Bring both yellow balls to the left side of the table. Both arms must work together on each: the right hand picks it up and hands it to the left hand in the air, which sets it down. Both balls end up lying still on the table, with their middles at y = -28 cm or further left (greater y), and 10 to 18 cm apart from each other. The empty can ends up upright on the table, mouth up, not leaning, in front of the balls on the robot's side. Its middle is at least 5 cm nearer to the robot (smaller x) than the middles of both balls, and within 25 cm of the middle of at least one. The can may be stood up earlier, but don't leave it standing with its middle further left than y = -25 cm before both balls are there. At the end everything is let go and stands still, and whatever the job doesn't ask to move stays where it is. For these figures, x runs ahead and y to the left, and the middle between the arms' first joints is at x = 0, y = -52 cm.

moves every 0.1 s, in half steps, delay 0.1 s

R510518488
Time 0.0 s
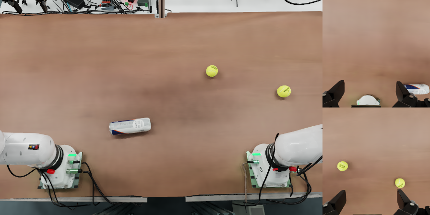C569 R633640417502600498600498500089e634593302 L379640400498599487600503507089e373590292

R522536478
R543568457
R561592435
R573610413
R579618399504498500500
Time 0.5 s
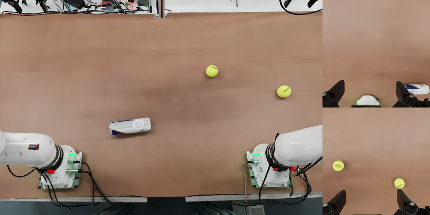C569 R638650415501600497600499499089e635592299 L379640400498599487600503507089e373590292

R579620391504496500500
R577620389506496500500
R577620391506496500500
R575620395506496498500
R575620397506496498500
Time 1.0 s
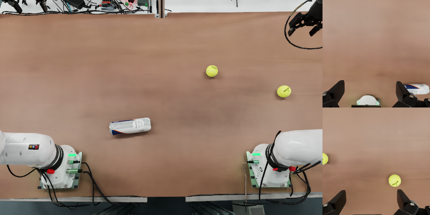C569 R653674400500600497600500499089e637590285 L379640400498599487600503507089e373590292

R575618401506496498500
R573618403506496498500
R571618407506496498500
R565622413504496498500
R561626419504494498500
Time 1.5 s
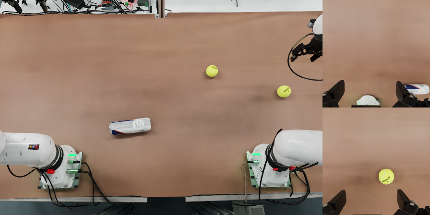C569 R667699384499600498600501500089e639590277 L379640400498599487600503507089e373590292

R551628433504494498500
R545632445504496498500
R534626462
R526618476
R518594488
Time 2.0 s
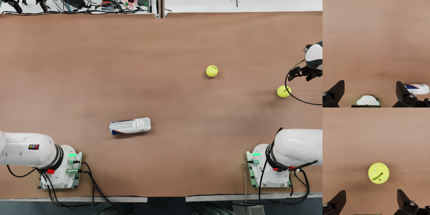C569 R675723372499600501600501501089e641590281 L379640400498599487600503507089e373590292

R512574498
R508544502
R506520504
R502504504
R502496506
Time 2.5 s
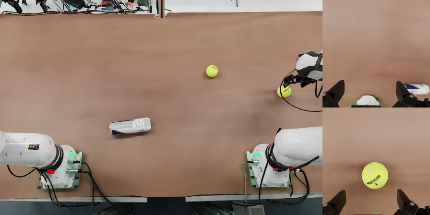C569 R677736371501600499600499502089e642591291 L379640400498599487600503507089e373590292

R502494506
R502494506
R500494504
R500496504
R498496504
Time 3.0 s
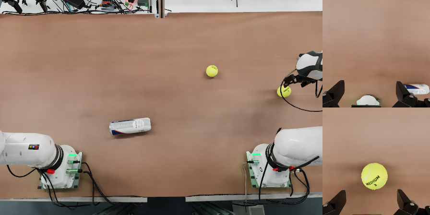C569 R677736371500600500600500502089e643591291 L379640400498599487600503507089e373590292

R498496502
R498498500
R496498500
R496498500
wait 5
R502522502 L510504500
R506548508 L518510500
R508582510 L536518500502502498500
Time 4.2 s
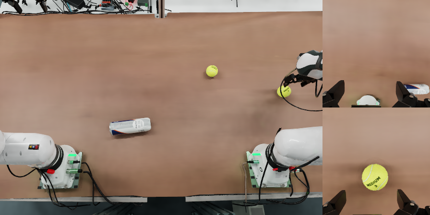C569 R677735372500600501600500502089e643591293 L379641400498599487600503507089e373590292

R510612506 L550524501504504496500
R510626502 L566532501510510490500
R510626498494498498500 L576536497514514486500
R508604500494498498500 L576534491518518480500
R506582504494498498500 L572530483522520478500
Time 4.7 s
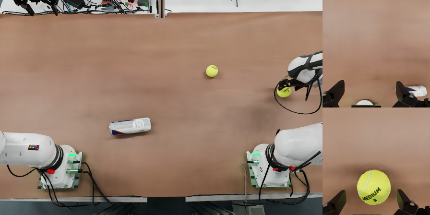C569 R677750373499600502600501501089e644594306 L388646403500600491600500502089e374590291

R508554506 L566526479524524476500
R508534506 L562524475524524478500
R508522504 L562524475524526478500
R506516504 L562526477524526476500
R506516502 L564526481524526476500
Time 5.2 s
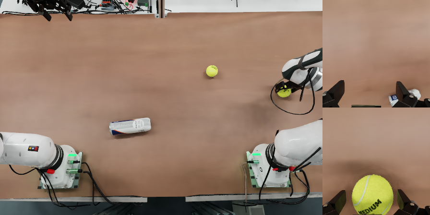C569 R677757373499600500600501501089e644598315 L401652403513599503599488488089e374589282

R504516500 L562526481524524476500
R504516500498498498460 L562526483524524476500
R502512500500498498460 L562524483526524476500
R500506502500498500460 L560524483526524476500
R500500500500500500460 L560522481524524476500
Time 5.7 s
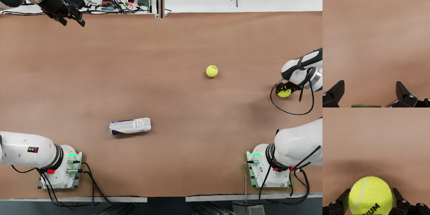C569 R678759373500600500600500502070e645599317 L413658403527595514593478471089e373589275

R500498500500500500460 L558522481524524476500
R500498500500500500460 L558520483524526476500
R500474500500500500460 L558520485526526476500
R500448500 L560520485526524476500
R490402500500500504490 L560520485526524476500
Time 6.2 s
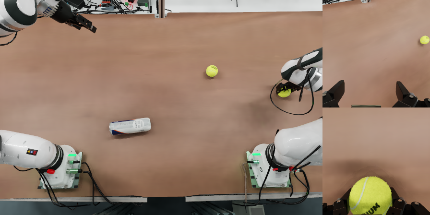C569 R678759374500600500600500502064e645598315 L424664402542588521584471454089e371589271

R480358498500500508490 L558518485524524476500
R446330499500502516490 L558518485524524476500
R418316497500504524490 L556516487524524478500
R382336497500502532490 L558518491524522478500
R360362498500504536490 L560520493524522478500
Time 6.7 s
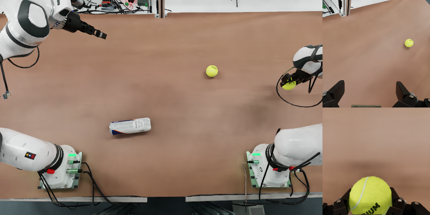C569 R673738377491600499599509504064e643593300 L436669401557578525571468438089e369589272

R338402502500504538490 L560524497524522478500
R328432506498504540490 L560528501524522478500
R324452508498502540490 L560528505524522480500
R324460508496500540490 L560528507524522480500
R326462510498500540490 L560528507524522480500
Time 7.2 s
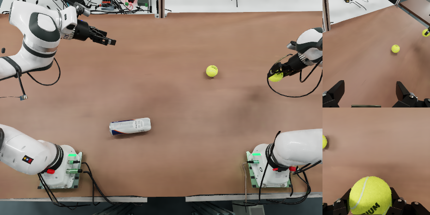C569 R643723380467594500594533502064e640590287 L447674399571565526557468424089e369589276

R328460510497498542490 L560528509524522480500
R330462512497498542490 L562526509524522480500
R332464514495498542490 L566522509524524478500
R334468516496498540490 L568518511524524476500
R334472518496498540490 L570516513524524476500
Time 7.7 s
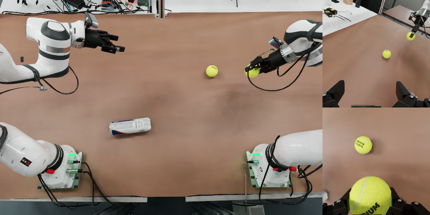C569 R610717384443582501582557502064e638590289 L458681398582553523542474413089e372589284

R334472518496496540490 L570516515524524476500
R332472518494496540490 L570518517524524476500
R334472518494496540490 L570518519524522476500
R334472520496496540490 L570520519524522476500
R334472520496496540490 L570520519524522476500
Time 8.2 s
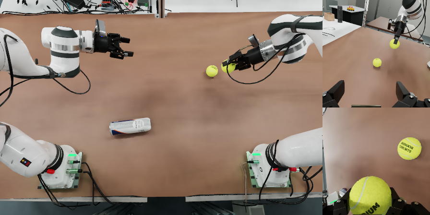C569 R578712388423564500564577502064e633592298 L469686397591539516524482405089e379591295

R334472520496496540490 L570520519526522476500
R334472522495496542490 L570522519526520476500
R334472522495496542490 L572524519524520476500
R334472522496496540490 L574526519520516480500
R334472524496496540490 L576526519518514482500
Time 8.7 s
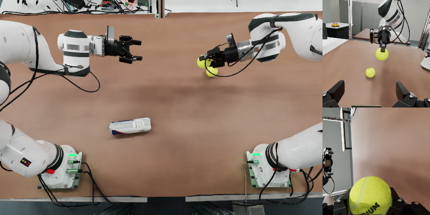C569 R546708392409541500541591501064e625596310 L481691396597525506508493401089e386596307

R336472522498496538490 L574524517514510486500
R340470522498496534490 L572520513510506490500
R358474520498496526490 L564516513508502492500
R374476518498496518490 L558510511506500494500
R402476513498496512490 L546506511506500494500
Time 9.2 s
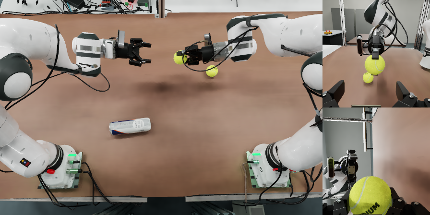C569 R517704397402521500521598501064e616603322 L491697397598520502502498400089e393601316

R422478511498496506490 L538504510504498496500
R454484505 L528500512504498496500
R476488504 L520498512504498498500
R488490500 L516496512506498498500
R494490498 L514496512506496498500
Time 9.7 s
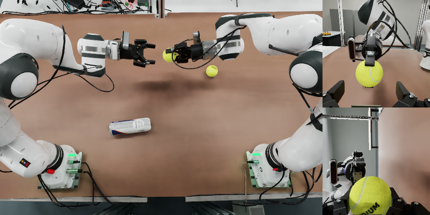C569 R505702399401517498517599502064e612607326 L496699397598519501501498400089e395603318

R496492496 L512496510504496498500
R496492494 L512496510
R496492494 L510498508
R496492494 L508500506
R498494496 L504502504
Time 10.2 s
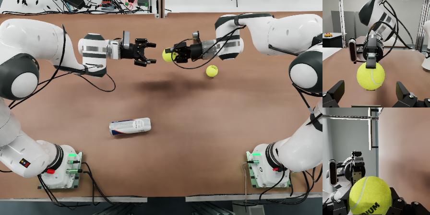C569 R504702399401517498517599501064e612607326 L497698398598518502502499400089e395603318

R502494498
R504496498
R506496498
R506496496
R504496496
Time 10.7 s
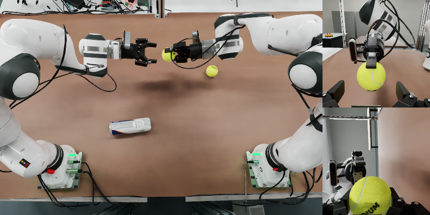C569 R504702399401517498517599500064e611607325 L497698398598518503503500400089e396604318

R504498494
R504500494
R504502492
R504504492
R502504494
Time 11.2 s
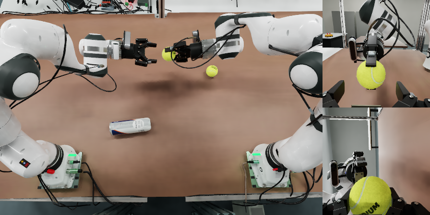C569 R504701399401517498517599500064e612607325 L497698398598518503503500400089e396604318

R502502496
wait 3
L518502500
L538508502
L564514503
L584522503
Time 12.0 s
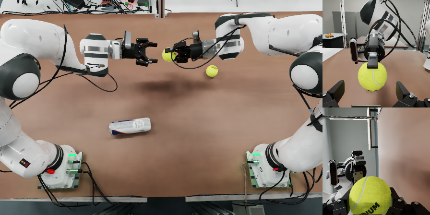C569 R505701398402517498517599500064e612607325 L499698398598517503503499400089e397604318

L588528503
L584530505
L564526507
L548520509
L528512508
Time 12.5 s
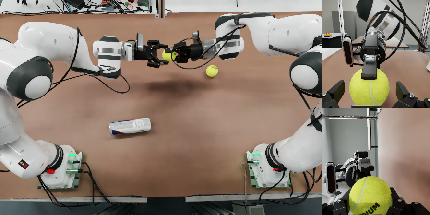C569 R505701398402517498517598500064e612607325 L513701398598518503503499400089e402608321

L516506506
L510504504
L508502502
L506504500
L506504498
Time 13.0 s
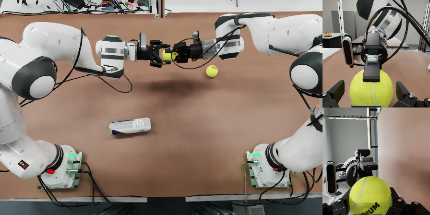C569 R505701398402517498517598500064e612607325 L515702399598518503503499400089e404610322

L504504498500500500460
L502502500500500500460
L500500500502500500460
L500500502502500500460
R496498498 L498498502502500500460
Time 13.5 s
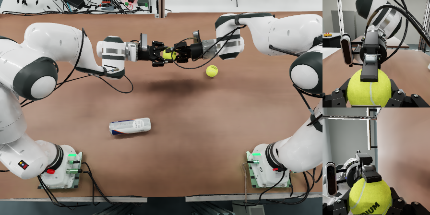C569 R505701399402518498518598500064e612607325 L516703399598518503503499400065e404610322

R496498498 L498498502500500500460
R496498498 L498498500500502500460
R496498498
R496498498
R496498498
R496498498
R496498498500500502525
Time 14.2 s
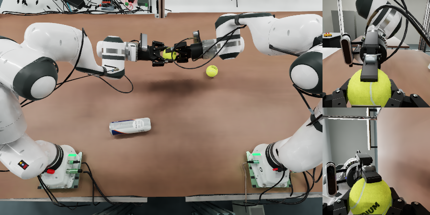C569 R505701399402518498518598500064e612607325 L516703399598518503503499400064e404610322

R496498498500500502525
R496498498500500502525
R498498498500500502521
R504502506500502500508 L496502498
R506502510 L496504498
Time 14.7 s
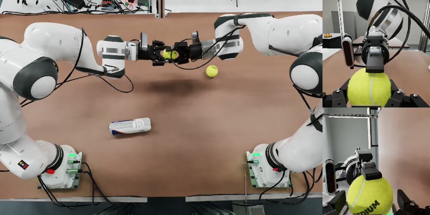C569 R504701397402517497517599500089e612607325 L516702399598518503503500400064e404610322

R508502510 L496504496
R506502510 L498504496
R506502508
R502502506
hold
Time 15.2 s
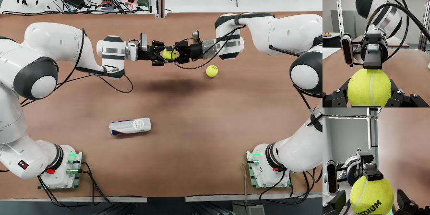C569 R505701398402517497517599500089e612607325 L515703399598518502502500400064e404610322

hold
R516498500 L476494498
R532494500 L450490499
R564492503500502498500 L404490501500498502490
R592488497500500494500 L366490500500498504490
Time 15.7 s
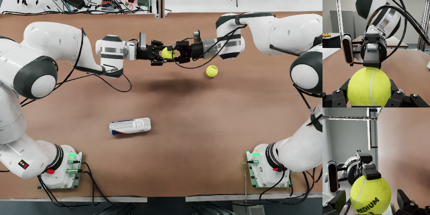C569 R506701399402517499517598500089e613606324 L513703400598518502502500400064e403610323

R610490493502498478500 L336490498498498512490
R616492487500496464500 L322490496498498520490
R610494485499496454500 L322492498498498526490
R600498485499496448500 L328494498498496528490
R594504485499498444500 L332502502500496528490
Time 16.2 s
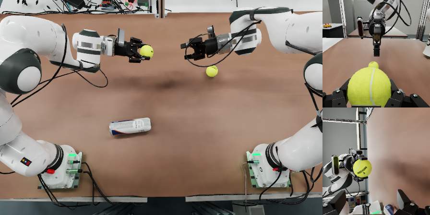C569 R525701402405532499532595501089e618601319 L483706405596529501501500400064e393605321

R594512489499498444500 L336510504500496530490
R592520493499500444500 L338516510500496530490
R592524495499500444500 L338518514500496532490
R592528499499500444500 L340518516500496532490
R590530501499500444500 L342518518500494532490
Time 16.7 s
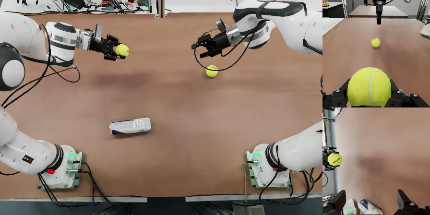C569 R543704403422562499562578502089e623596310 L451711409588548500500499400064e384601318

R588532503501502444500 L344518522502494530490
R588532505501502446500 L344516526504494530490
R586536505501502446500 L348526528504496530490
R584538505501502446500 L352534532504496532490
R580544507503502444500 L368558534502496532490
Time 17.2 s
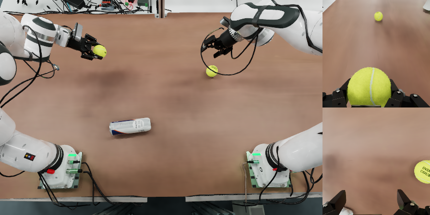C569 R559711405448585498585552502089e624595308 L419717412576565500501499400064e379600319

R576550509503500444500 L382582537502498530490
R568560511503500446500 L410606535502498530490
R562570513503500446500 L432622531502500528490
R550580515503502450500 L456624527504502524490
R538586518503502452500 L472618524504502520490
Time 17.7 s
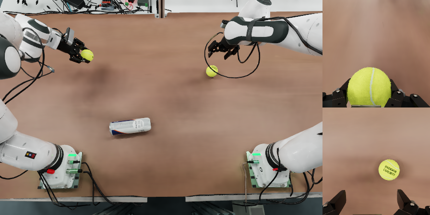C569 R574719405479598498598521502089e622596309 L398733416563577500504497400064e378605325

R524586518504500462500 L486602522506502514490
R512582522504500472500 L498590522508502508490
R506568524504500482500 L506572524508500502490
R504556524504500488500 L508558526510498498490
R504534524504500490500 L508544526510496496490
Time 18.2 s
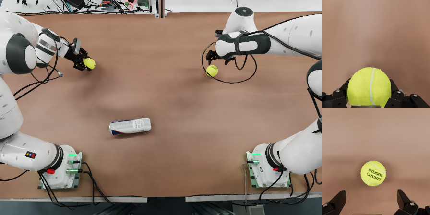C569 R578734405496600499600504502089e617600315 L394752415556583497501495400064e381613335

R502518522504500492500 L508532526510496496490
R500508520504500492500 L508516526510496496490
R500502518504500492500 L510504526510496498490
R500504518504500492500 L510498526512496498490
R500504516502498492500 L510496524512496496490
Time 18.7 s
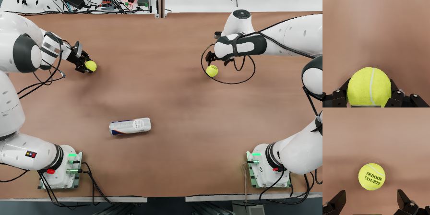C569 R578736406497600499600503502089e616601317 L393758415556583496500495400064e381617339

R498506512 L510496522510496496490
R498506508 L510496520510496496490
R502506504 L508496516508496498490
L506498510506496498490
L504498504
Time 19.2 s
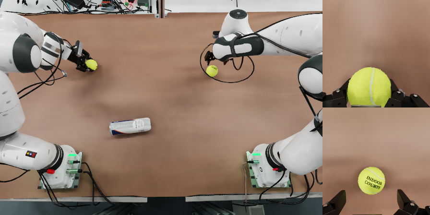C569 R578737408500600500600500503089e614602318 L394758418557582500502499400064e381617339

R502496496
R500494496 L498498496
R500496496 L498498496
R500496496 L500498494
R500496496 L502498494
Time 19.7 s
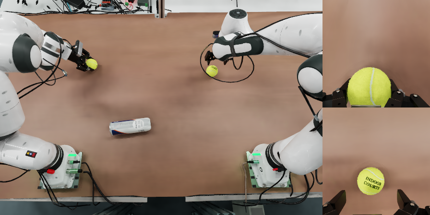C569 R578737408500600500600500503089e614602319 L395758419557582502503500400064e381617339

R500496496 L502498494
R500496498 L502498496
R500496498 L500498496
R500496498 L500498498
R500496498
R500496498
R500496498
L500496498
L500496498
L500496498
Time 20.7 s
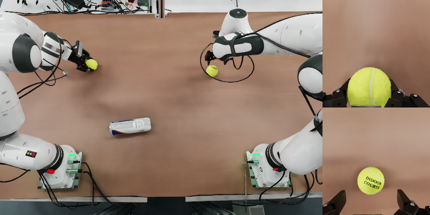C569 R578737408500600500600500503089e614602319 L395758418557582502503500400064e381617339

hold
hold
hold
hold
hold
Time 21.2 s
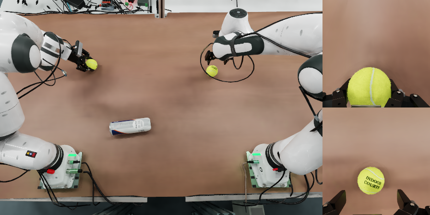C569 R578737408500600500600500503089e614602318 L395758418557582502503500400064e381616338

hold
R496524498 L500502500500502500526
R490548498 L500502500500502500526
R488576500 L500502502500500500526
R488602508 L500502502498500500520
R490612514 L500488500498500500505
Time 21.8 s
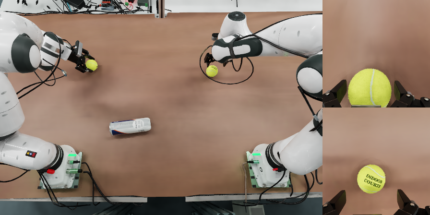C569 R577741406501600499600499504089e613603320 L395758418557582502502500400086e381616338

R492610516 L500476500
R492590518 L500454500
R492568520502504504500 L500434498
R490542522502504506500 L502412492
R488524522502504506500 L502398484494502498500
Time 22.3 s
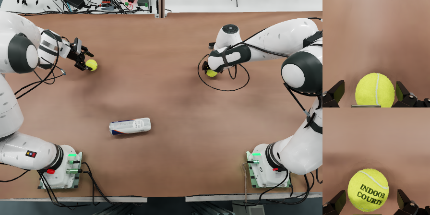C569 R578756405502600499600498504089e609609327 L395752421558581504503503400089e380614336

R488514522502504506500 L508390476492502492500
R486512520502504506500 L514388472492502488500
R486512520502504506500 L526394468492502486500
R488514518502504504500 L534400466492504484500
R490514516502504504460 L548412465492504482500
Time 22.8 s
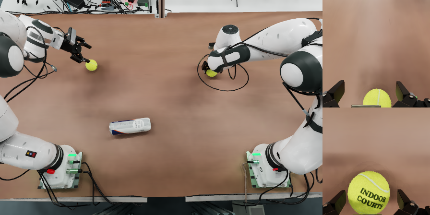C569 R577757406501600500600499503089e609610328 L400732421564576506504504400089e377605326

R494514512500502502460 L558420463492504480500
R496512508500500502460 L572432465492502480500
R498506504500498500460 L586440467492500478500
R500502502500498500460 L598450471492498476500
R500502502500498500460 L602458471492498476500
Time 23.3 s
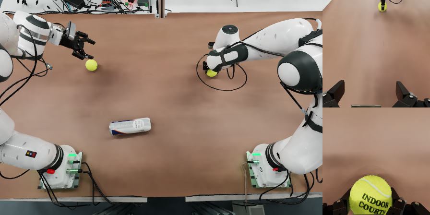C569 R576758407500600500600500501064e608611329 L412718416574567504502503400089e376600319

R498480502500498500460 L604466471492500476500
R498456502500498500460 L606470471494500476500
R492412500500498512490 L606474471496500476500
R488372492498498524490 L606474471496500476500
R476346482497498542490 L606474471498502476500
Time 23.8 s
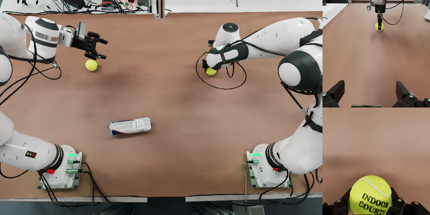C569 R574755410497600501600503501064e610610328 L432712412583556503503501400089e378599317

R468334474497498554490 L606474471498502476500
R454346463497496558490 L604474473498502476500
R445364453497496560490 L604474473498502474500
R425388449497496558490 L604476475498502474500
R411406449497496558490 L606478475498502474500
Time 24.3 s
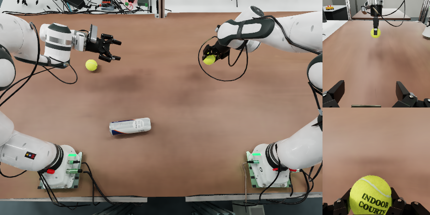C569 R563729411460592500592540500064e620601319 L452707407590542503503501400089e381599316

R399424451497496558490 L606482477498502476500
R393432453499496560490 L608486479498502476500
R391440457499496560490 L608488481498502476500
R388444461499496560490 L608490483498504474500
R388450465497496560490 L604490485498504478500
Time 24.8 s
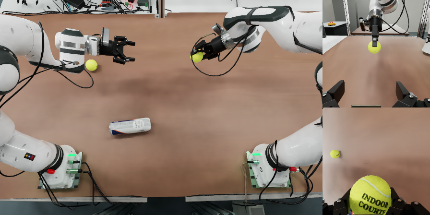C569 R541715406426567500567574500064e622600317 L472702402596529504504501400089e385600316

R384454469497496560490 L602490489498504480500
R384456475497496560490 L596490497498502484500
R384456479499496560490 L590490501498502488500
R392458483499496552490 L578494505498502492500
R400462485499496544490 L570500507
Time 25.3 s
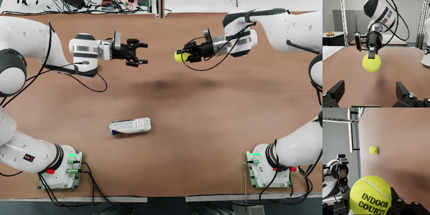C569 R519706400406533500533594500064e621603323 L488698397598519503503500400089e389601317

R418468489500496530490 L558504511
R434470489500496518490 L552506513
R458478489500496508490 L540508514
R476482490 L530510516
R488488488 L522512518
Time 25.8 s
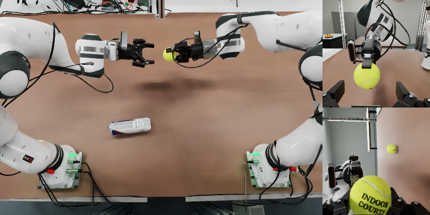C569 R506702400402518499518598500064e619608329 L495697396598518503503501400089e391602318

R494494488 L518512518
R494496486 L518512516
R496496486 L514510512
R496496486 L508504506
R498496488
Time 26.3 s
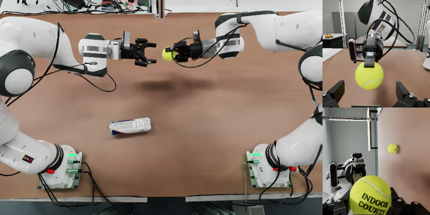C569 R505702400402517499517598501064e618608329 L497699398598518503503500400089e392603320

R502496492 L498496500
R504496496 L494494498
R506498498 L494494498
R506498498 L494494496
R504498496 L494494496
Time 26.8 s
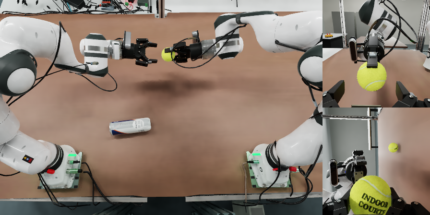C569 R504701399402517498517599501064e618608329 L498699399598517503503500400089e393604320

R502498494 L494494496
R502498494 L494494496
R502498494 L496496496
R504498496 L496498494
R504498498 L496500494
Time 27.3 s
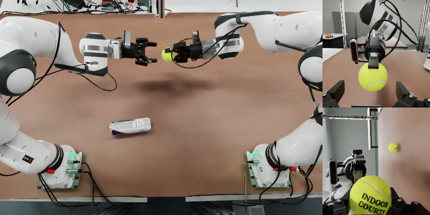C569 R504701398402517498517599501064e618608329 L498698399598517503503500400089e393604320

L496502494
L496502494
L498502494
L500502496
hold
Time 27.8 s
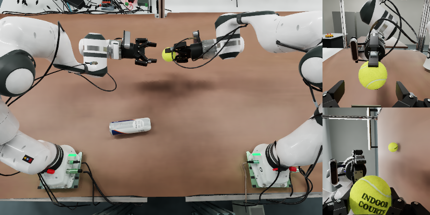C569 R505701398402518498518598500064e618607328 L497698398598518503503499400089e393604320

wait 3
L520504502
L538510502
L564514505
L584518511
L590522517
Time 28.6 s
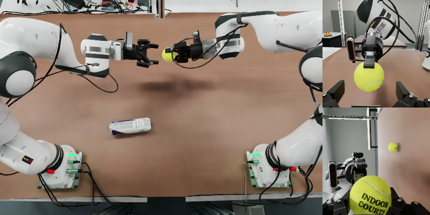C569 R505701398402518498518598500064e618607328 L501699396598519502502500400089e394604319

L588526521
L574528525
L560524527
L542518529
L528514524
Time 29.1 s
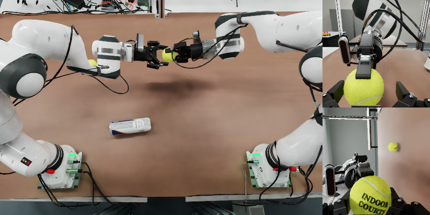C569 R505701398402518498518598500064e618607328 L512701396598519502502500400089e399607321

L520510522
L518508520
L518508520
L518508520
L516508518500498496460
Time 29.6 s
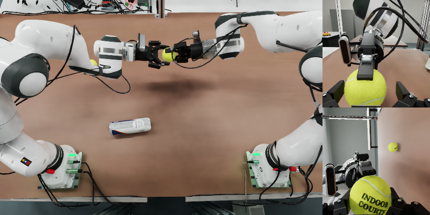C569 R505701398402518498518598500064e618607328 L513701397598519502502500400089e400608322

L510508514500500498460
L504504510502500498460
L498500506502500498460
R496498498 L498498500502500500460
R494498496 L496498498502500500460
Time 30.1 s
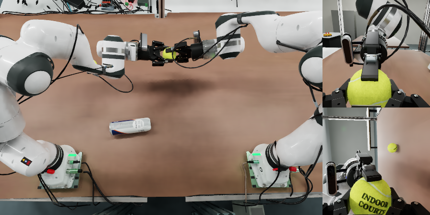C569 R505701399402518498518598500064e618607328 L516703399598518503503499400065e401610325

R494498496 L496498498502500500460
R494498496 L496498498
R494498496 L496498498
R494498496 L496498498
R494498496 L496498498
R494498496500500502526 L496498498
R494498496500500502526 L496498498
R494498496500500502526 L496498498
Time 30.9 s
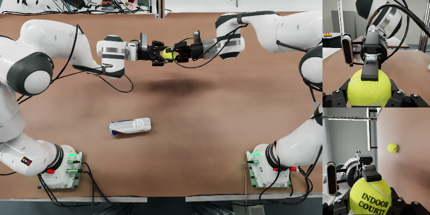C569 R505701399402518498518598500066e618607328 L515703399598518503503500400065e401610325

R496500498500500502521 L496498498
R506504508500502500508 L498498496
R514508516 L500498494
R514508518 L500498494
R512506514 L500498494
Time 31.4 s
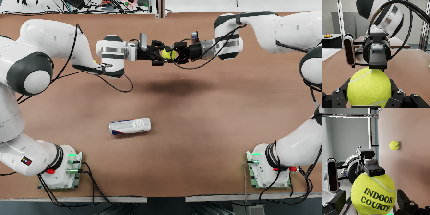C569 R503700397401517497517599500089e618607328 L515703400598518503503501400064e401610325

R506504508 L500498494
R500502504 L500498494
L500496494
L500496496
R520496500 L474490498
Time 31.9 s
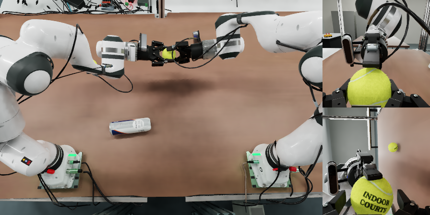C569 R505701398402517498517598500089e618607328 L515703399598518503503500400064e400610325

R544492501 L448488497
R590482499502500492500 L400490505500502504490
R630476496502498484500 L360492510500502510490
R662466484502496466500 L330504516500504522490
R678456474501496452500 L316512520500506532490
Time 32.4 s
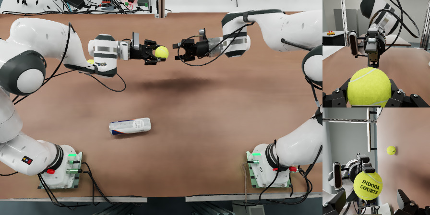C569 R515701403402520499520598501089e621606326 L503703401598521505505500400064e396607323

R682448468499498444500 L318522522498506538490
R680446464501500440500 L324530526497506542490
R678450466501502438500 L330540532499504544490
R678458468503502436500 L334548538499504546490
R674464472503502438500 L337560542499504548490
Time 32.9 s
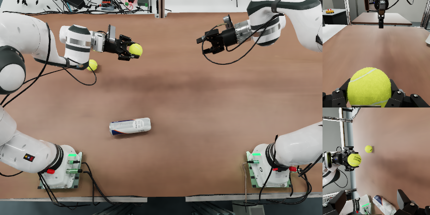C569 R547692403413549497549587502089e628595308 L469708408590543504504500400064e387601318

R670466478503504440500 L339568544499504548490
R652470480501504452500 L351586544499504546490
R634474478500502462500 L363602546499504546490
R606480475498502476500 L391622543499504544490
R586486477498500484500 L413640541497506544490
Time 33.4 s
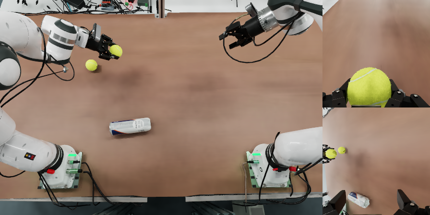C569 R574686403431572499572569503089e631591294 L441720414575566504505500400064e383601319

R558494477498500488500 L440646535498506538490
R536498476498500490500 L458644533498506536490
R522498476498500492500 L474632532500506528490
R516498476498498492500 L488618528500508522490
R516498476498498492500 L494600524502508514490
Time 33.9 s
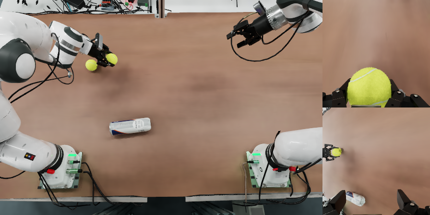C569 R581685403433574499574567502089e632590292 L430743416561579503506499400064e386608328

R518498478498500492500 L496586524502508510490
R516496480500500494500 L496570524504508506490
R512496484 L498556526504508504490
R508496488 L500538526506506502490
R504500494 L500526526506506502490
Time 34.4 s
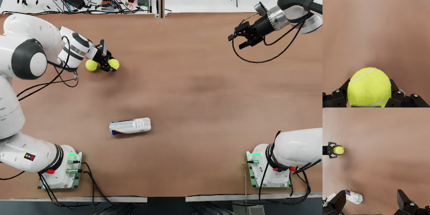C569 R582684400435576499576565502089e632590290 L430755416558582500504497400064e389614334

L500518524506504500490
R500504504 L500514524506504500490
R498502506 L500514522506504500490
R498502506 L500516522506504500490
R498502506 L500516520
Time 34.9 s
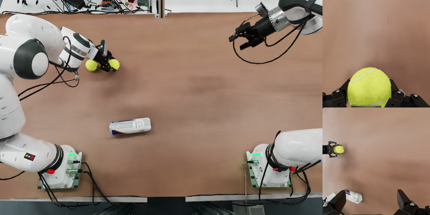C569 R583684399436576499576564502089e632590288 L430756417557582501504498400064e389615335

R498502506 L500514516
R498502506 L500510510
R498502506 L500502504
R498502506
R498502506 L500494498
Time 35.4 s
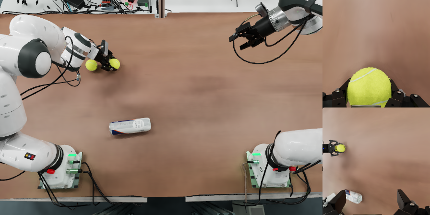C569 R583684399436576499576564502089e632590288 L430758419557582501502500400064e390618337

R498502506 L500494496
R498502506 L500494496
R498500506 L500494496
R498500506 L500494496
R498498506 L500494496
L500494496
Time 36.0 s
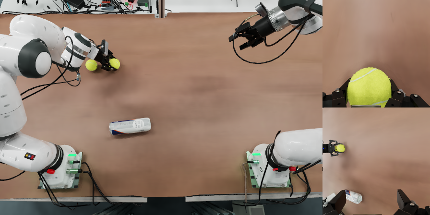C569 R583685400435576499576565502089e632590289 L430758420557582501502500400064e390618337

L500494496
L498496496
L498496494
L498498494
L498500492
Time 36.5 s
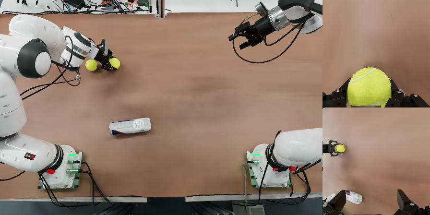C569 R583684400435576499576565502089e632590290 L430758420557582502502501400064e390617337

L498500492
L498500494
hold
hold
hold
hold
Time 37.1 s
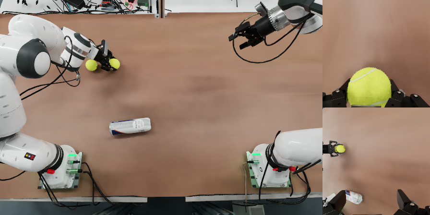C569 R583684400435576499576565502089e632590290 L430757419557582501502500400064e389617337

L500500500500500500525
L500500500500500500525
L500502500500500500525
L500500500500500500519
L500502500500500500505
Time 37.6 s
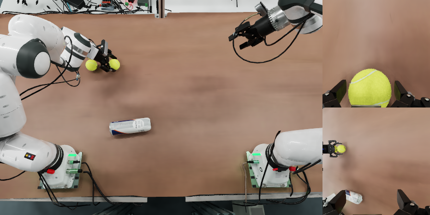C569 R583684400435576499576565502089e632590290 L430757419557582502502500400087e389617337

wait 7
L500478502
L500454502
L500408496
L500372486498500504500
L503352450496500512500
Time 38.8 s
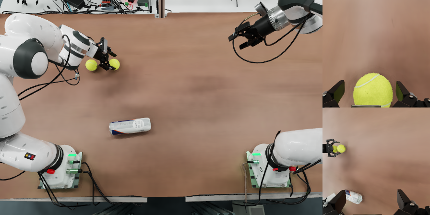C569 R583684400435576499576565502089e632590290 L430751421558581504503502400089e389614333

L507348416494500520500
L514380372492500526500
L518414342494498530500
L518456324496496534500
L516482318498496536500
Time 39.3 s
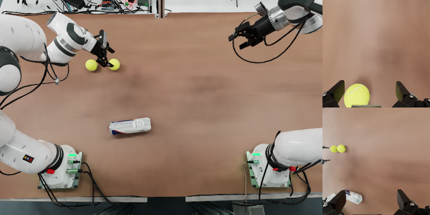C569 R583684400435576499576565502089e632590290 L435728406549587502505500400089e385598313

L516494320498496536500
L520496326500496534500
L522492332500496532500
L522490334502496530500
L524488338502496530500
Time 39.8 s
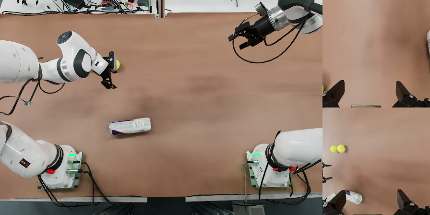C569 R583684400435576499576565502089e632590290 L440729373530596500507497400089e380591292

L524486340504494530500
L526486342504494530500
L526486342504496530500
L524496346502496528500
L522504354502496528500
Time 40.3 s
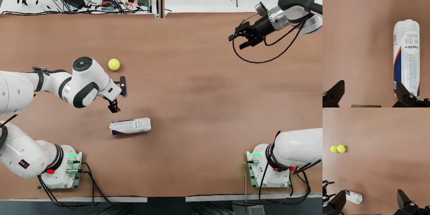C569 R583684400435576499576565502089e632590290 L446729341511599499511498401089e376589276

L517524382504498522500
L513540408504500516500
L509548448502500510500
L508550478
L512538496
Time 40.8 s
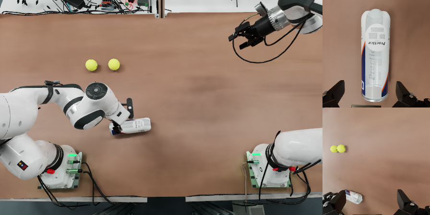C569 R583684400435576499576565502089e632590290 L447735320501600500513500401089e376589270

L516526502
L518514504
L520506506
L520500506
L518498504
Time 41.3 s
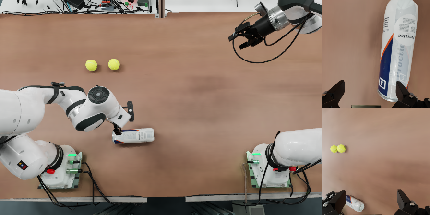C569 R583684400435576499576565502089e632590290 L447739320500600500513500401089e379589274

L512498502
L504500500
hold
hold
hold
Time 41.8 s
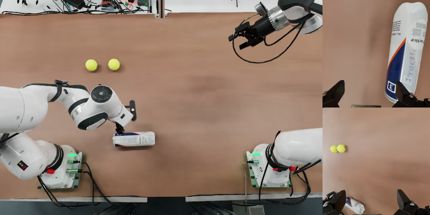C569 R583684400435576499576565502089e632590290 L449739320500600500513500401089e380589275

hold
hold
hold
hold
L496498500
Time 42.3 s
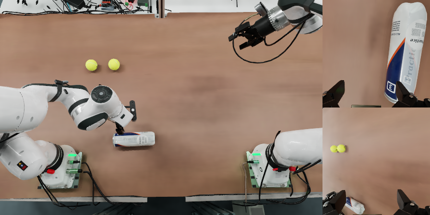C569 R583684400435576499576565502089e632590290 L449739320500600500513500401089e380589275

L496498500
L496498500
L496498500
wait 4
L508498482502502498500
L518496464
L531496442502504494500
L539496424502506490500
L543500417502506488500
L545502417502504484500
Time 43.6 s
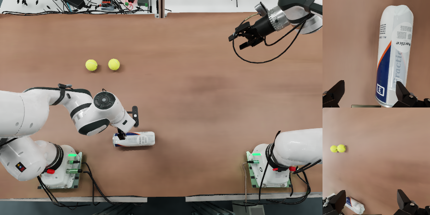C569 R583684400435576499576565502089e632590289 L453739313500600500509499400089e381589275

L535528436502502484500
L527554456502502486500
L516578478500500490500
L514594486498498494500
L516594494496496496500
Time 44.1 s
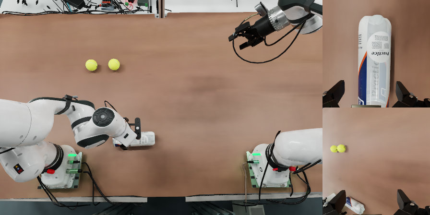C569 R583684400435576499576565502089e632590289 L458744303507600503505503400089e384590276

L518590494492496496500
L520572494490496496500
L524556494490496496500
L526536490492498496500
L526520488496500496500
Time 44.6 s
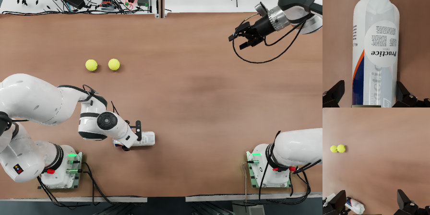C569 R583684400435576499576565502089e632590289 L457756304506600502506502400089e397594292

L522508488498500494500
L520504490498498494500
L518504490496498494460
L516504492496498494460
L514506492496500496460
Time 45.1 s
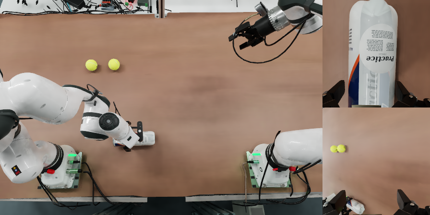C569 R583684400435576499576565502089e632590289 L459757304507600502506502400081e399595293

L508506494496498498460
L506506494498498500460
L506506494498500500460
L506506494
L504506494
L504506494
L504506494
L502482496
L500456500
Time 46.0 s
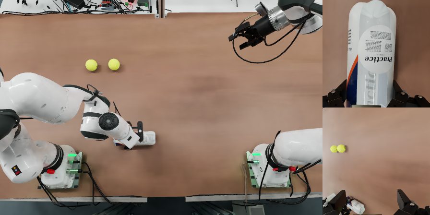C569 R583684400435576499576565502089e632590289 L460757303508600502506501400073e399595292

L480420528498502514490
L451388565502506530490
L427372601505510548490e402464371
L419364617507512556490
L416378623505512560490
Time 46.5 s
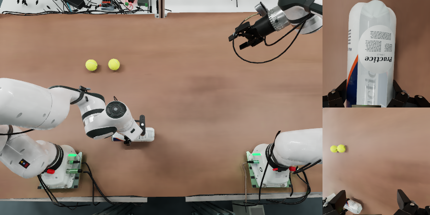C569 R583684400435576499576565502089e632590289 L457746309494600497505498400073e391591285

L414402623503514564490
L416426623499514566490
L423442621497512566490
L429454617495508566490
L433462617495506566490
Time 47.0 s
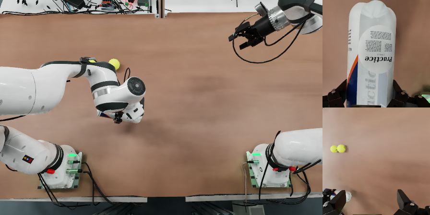C569 R583684400435576499576565502089e632590289 L441728333455589505495504400073e389591286

L435466617497506566490
L437468619497506568490
L437470619499506568490
L439470617501506568490
L441474615505508568490
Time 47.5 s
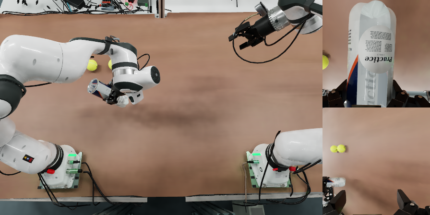C569 R583684400435576499576565502089e632590289 L427722357423563510489502401073e398600309

L443474611505508568490
L451482599507508566490
L459488590505508564490
L469504572505508558490
L475514560503506552490
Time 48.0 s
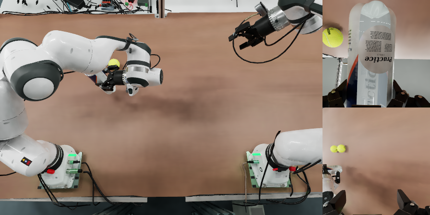C569 R583684400435576499576565502089e632590289 L415722378406529517483502402073e409616325

L486520540502504538490
L494518528502502528490
L500500514502500518490
L504480508500498512490
L506468504500498508490
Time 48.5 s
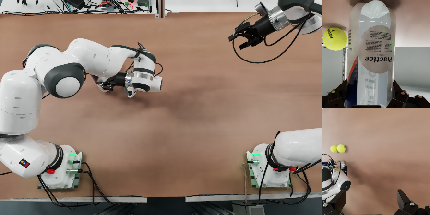C569 R583684400435576499576565502089e632590289 L411731385403512520480501402073e417630332

L506464502500500506490
L504464500500500508490
L502466498498500508490
L502470498498500506490
L502478500
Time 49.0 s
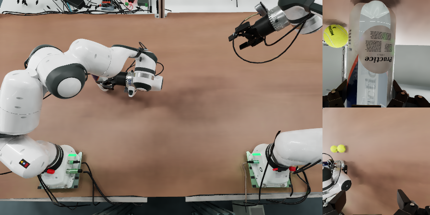C569 R583684400435576499576565502089e632590289 L412729385402510520480502402073e417631332

L500484500
L498492498
L496496498
L494500496
L494504494
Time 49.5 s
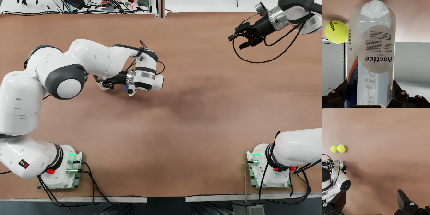C569 R583684400435576499576565502089e632590289 L413726386402508520480500402073e418630331

L496504494
L496504494
L496504494
L496504494
L498504494
L498504496
L500502496
hold
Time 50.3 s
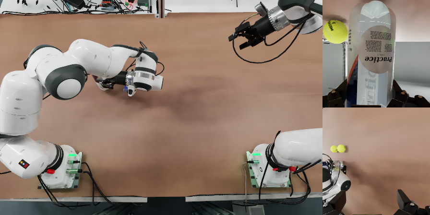C569 R583684400435576499576565502089e632590289 L412726385402508520480500402073e418630331

hold
hold
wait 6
L498508500
L498514500
L498514500
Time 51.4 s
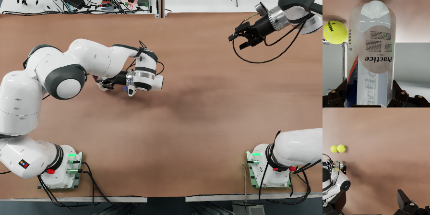C569 R583684400435576499576565502089e632590289 L412726385402509520480500402073e418629331

L498518500
L498522502
L500522502
L500526502
L498530502
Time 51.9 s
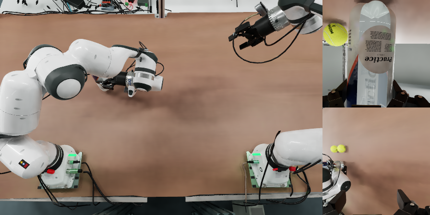C569 R583684400435576499576565502089e632590289 L412728385403510520480500402073e418630331

L498530502
L500530504
L500530504
L502528506
L502528508
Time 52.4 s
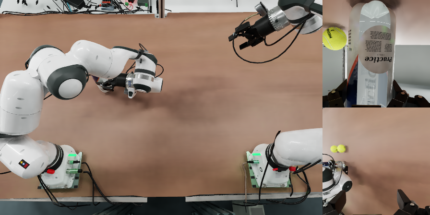C569 R583684400435576499576565502089e632590289 L412731384403510520480500402073e418631332

L500500500500500500490
hold
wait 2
L500500500500500500517
L500500500500500500516
L500500500500500500517
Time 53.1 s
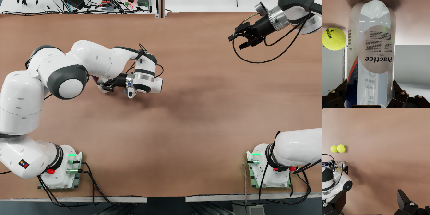C569 R583684400435576499576565502089e632590289 L412731384403510520480500402074e418631332

L500500500500500500513
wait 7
L518498496
L538494492
L564482489
L584470487
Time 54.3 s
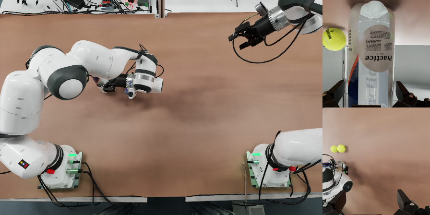C569 R583684400435576499576565502089e632590289 L413731383403510520480500402089e419631331

L578468489
L578454489
L576444489498498506500
L568442491496496506500
L562442491496496504500
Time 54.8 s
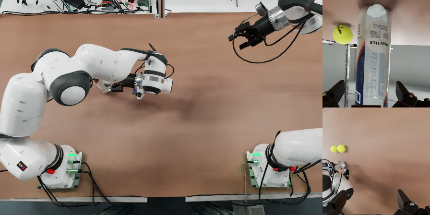C569 R583684400435576499576565502089e632590289 L426724381403511522478502403089e423631327

L542460495496496504500
L524474498496496504500
L512486500496496506500
L506494500496494506500
L506494498496496506500
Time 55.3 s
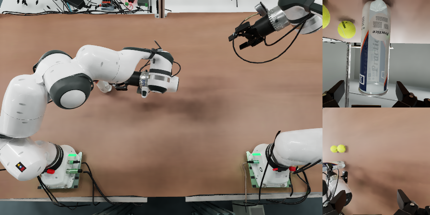C569 R583684400435576499576565502089e632590289 L431718380403512523478502403089e425630325

L506496500496496506500
L508498500496496504500
L508504500
L508506500
L506506498
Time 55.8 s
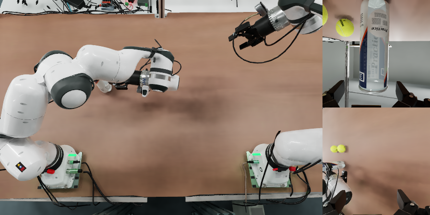C569 R583684400435576499576565502089e632590289 L432717380403510521479500402089e425631326

L502504498
hold
hold
L500496502
L500496502
L498496500
L498496500
L498496500
L498496500
L498496500
L498496500
L498496500
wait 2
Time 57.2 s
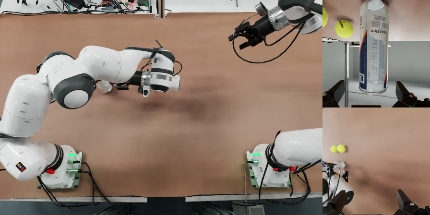C569 R583684400435576499576565502089e632590289 L433718380402510520480500402089e426633326

hold
hold
hold
hold
hold
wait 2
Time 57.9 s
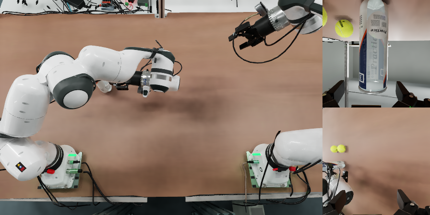C569 R583684400435576499576565502089e632590289 L432718380403510520480499402089e426633326

hold
hold
hold
hold
hold
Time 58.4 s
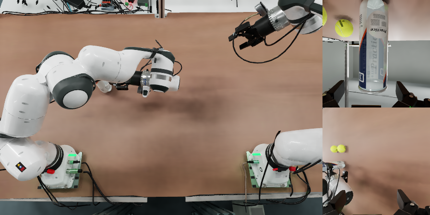C569 R583684400435576499576565502089e632590289 L432717380403510520480500402089e425632326

hold
hold
hold
hold
hold
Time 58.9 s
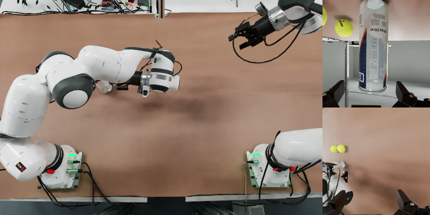C569 R583684400435576499576565502089e632590289 L432717380403510520480500402089e425632326

hold
hold
hold
hold
hold
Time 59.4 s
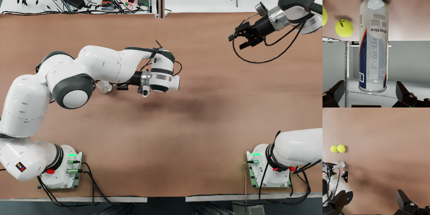C569 R583684400435576499576565502089e632590289 L432717380403510520480500402089e425632326

done
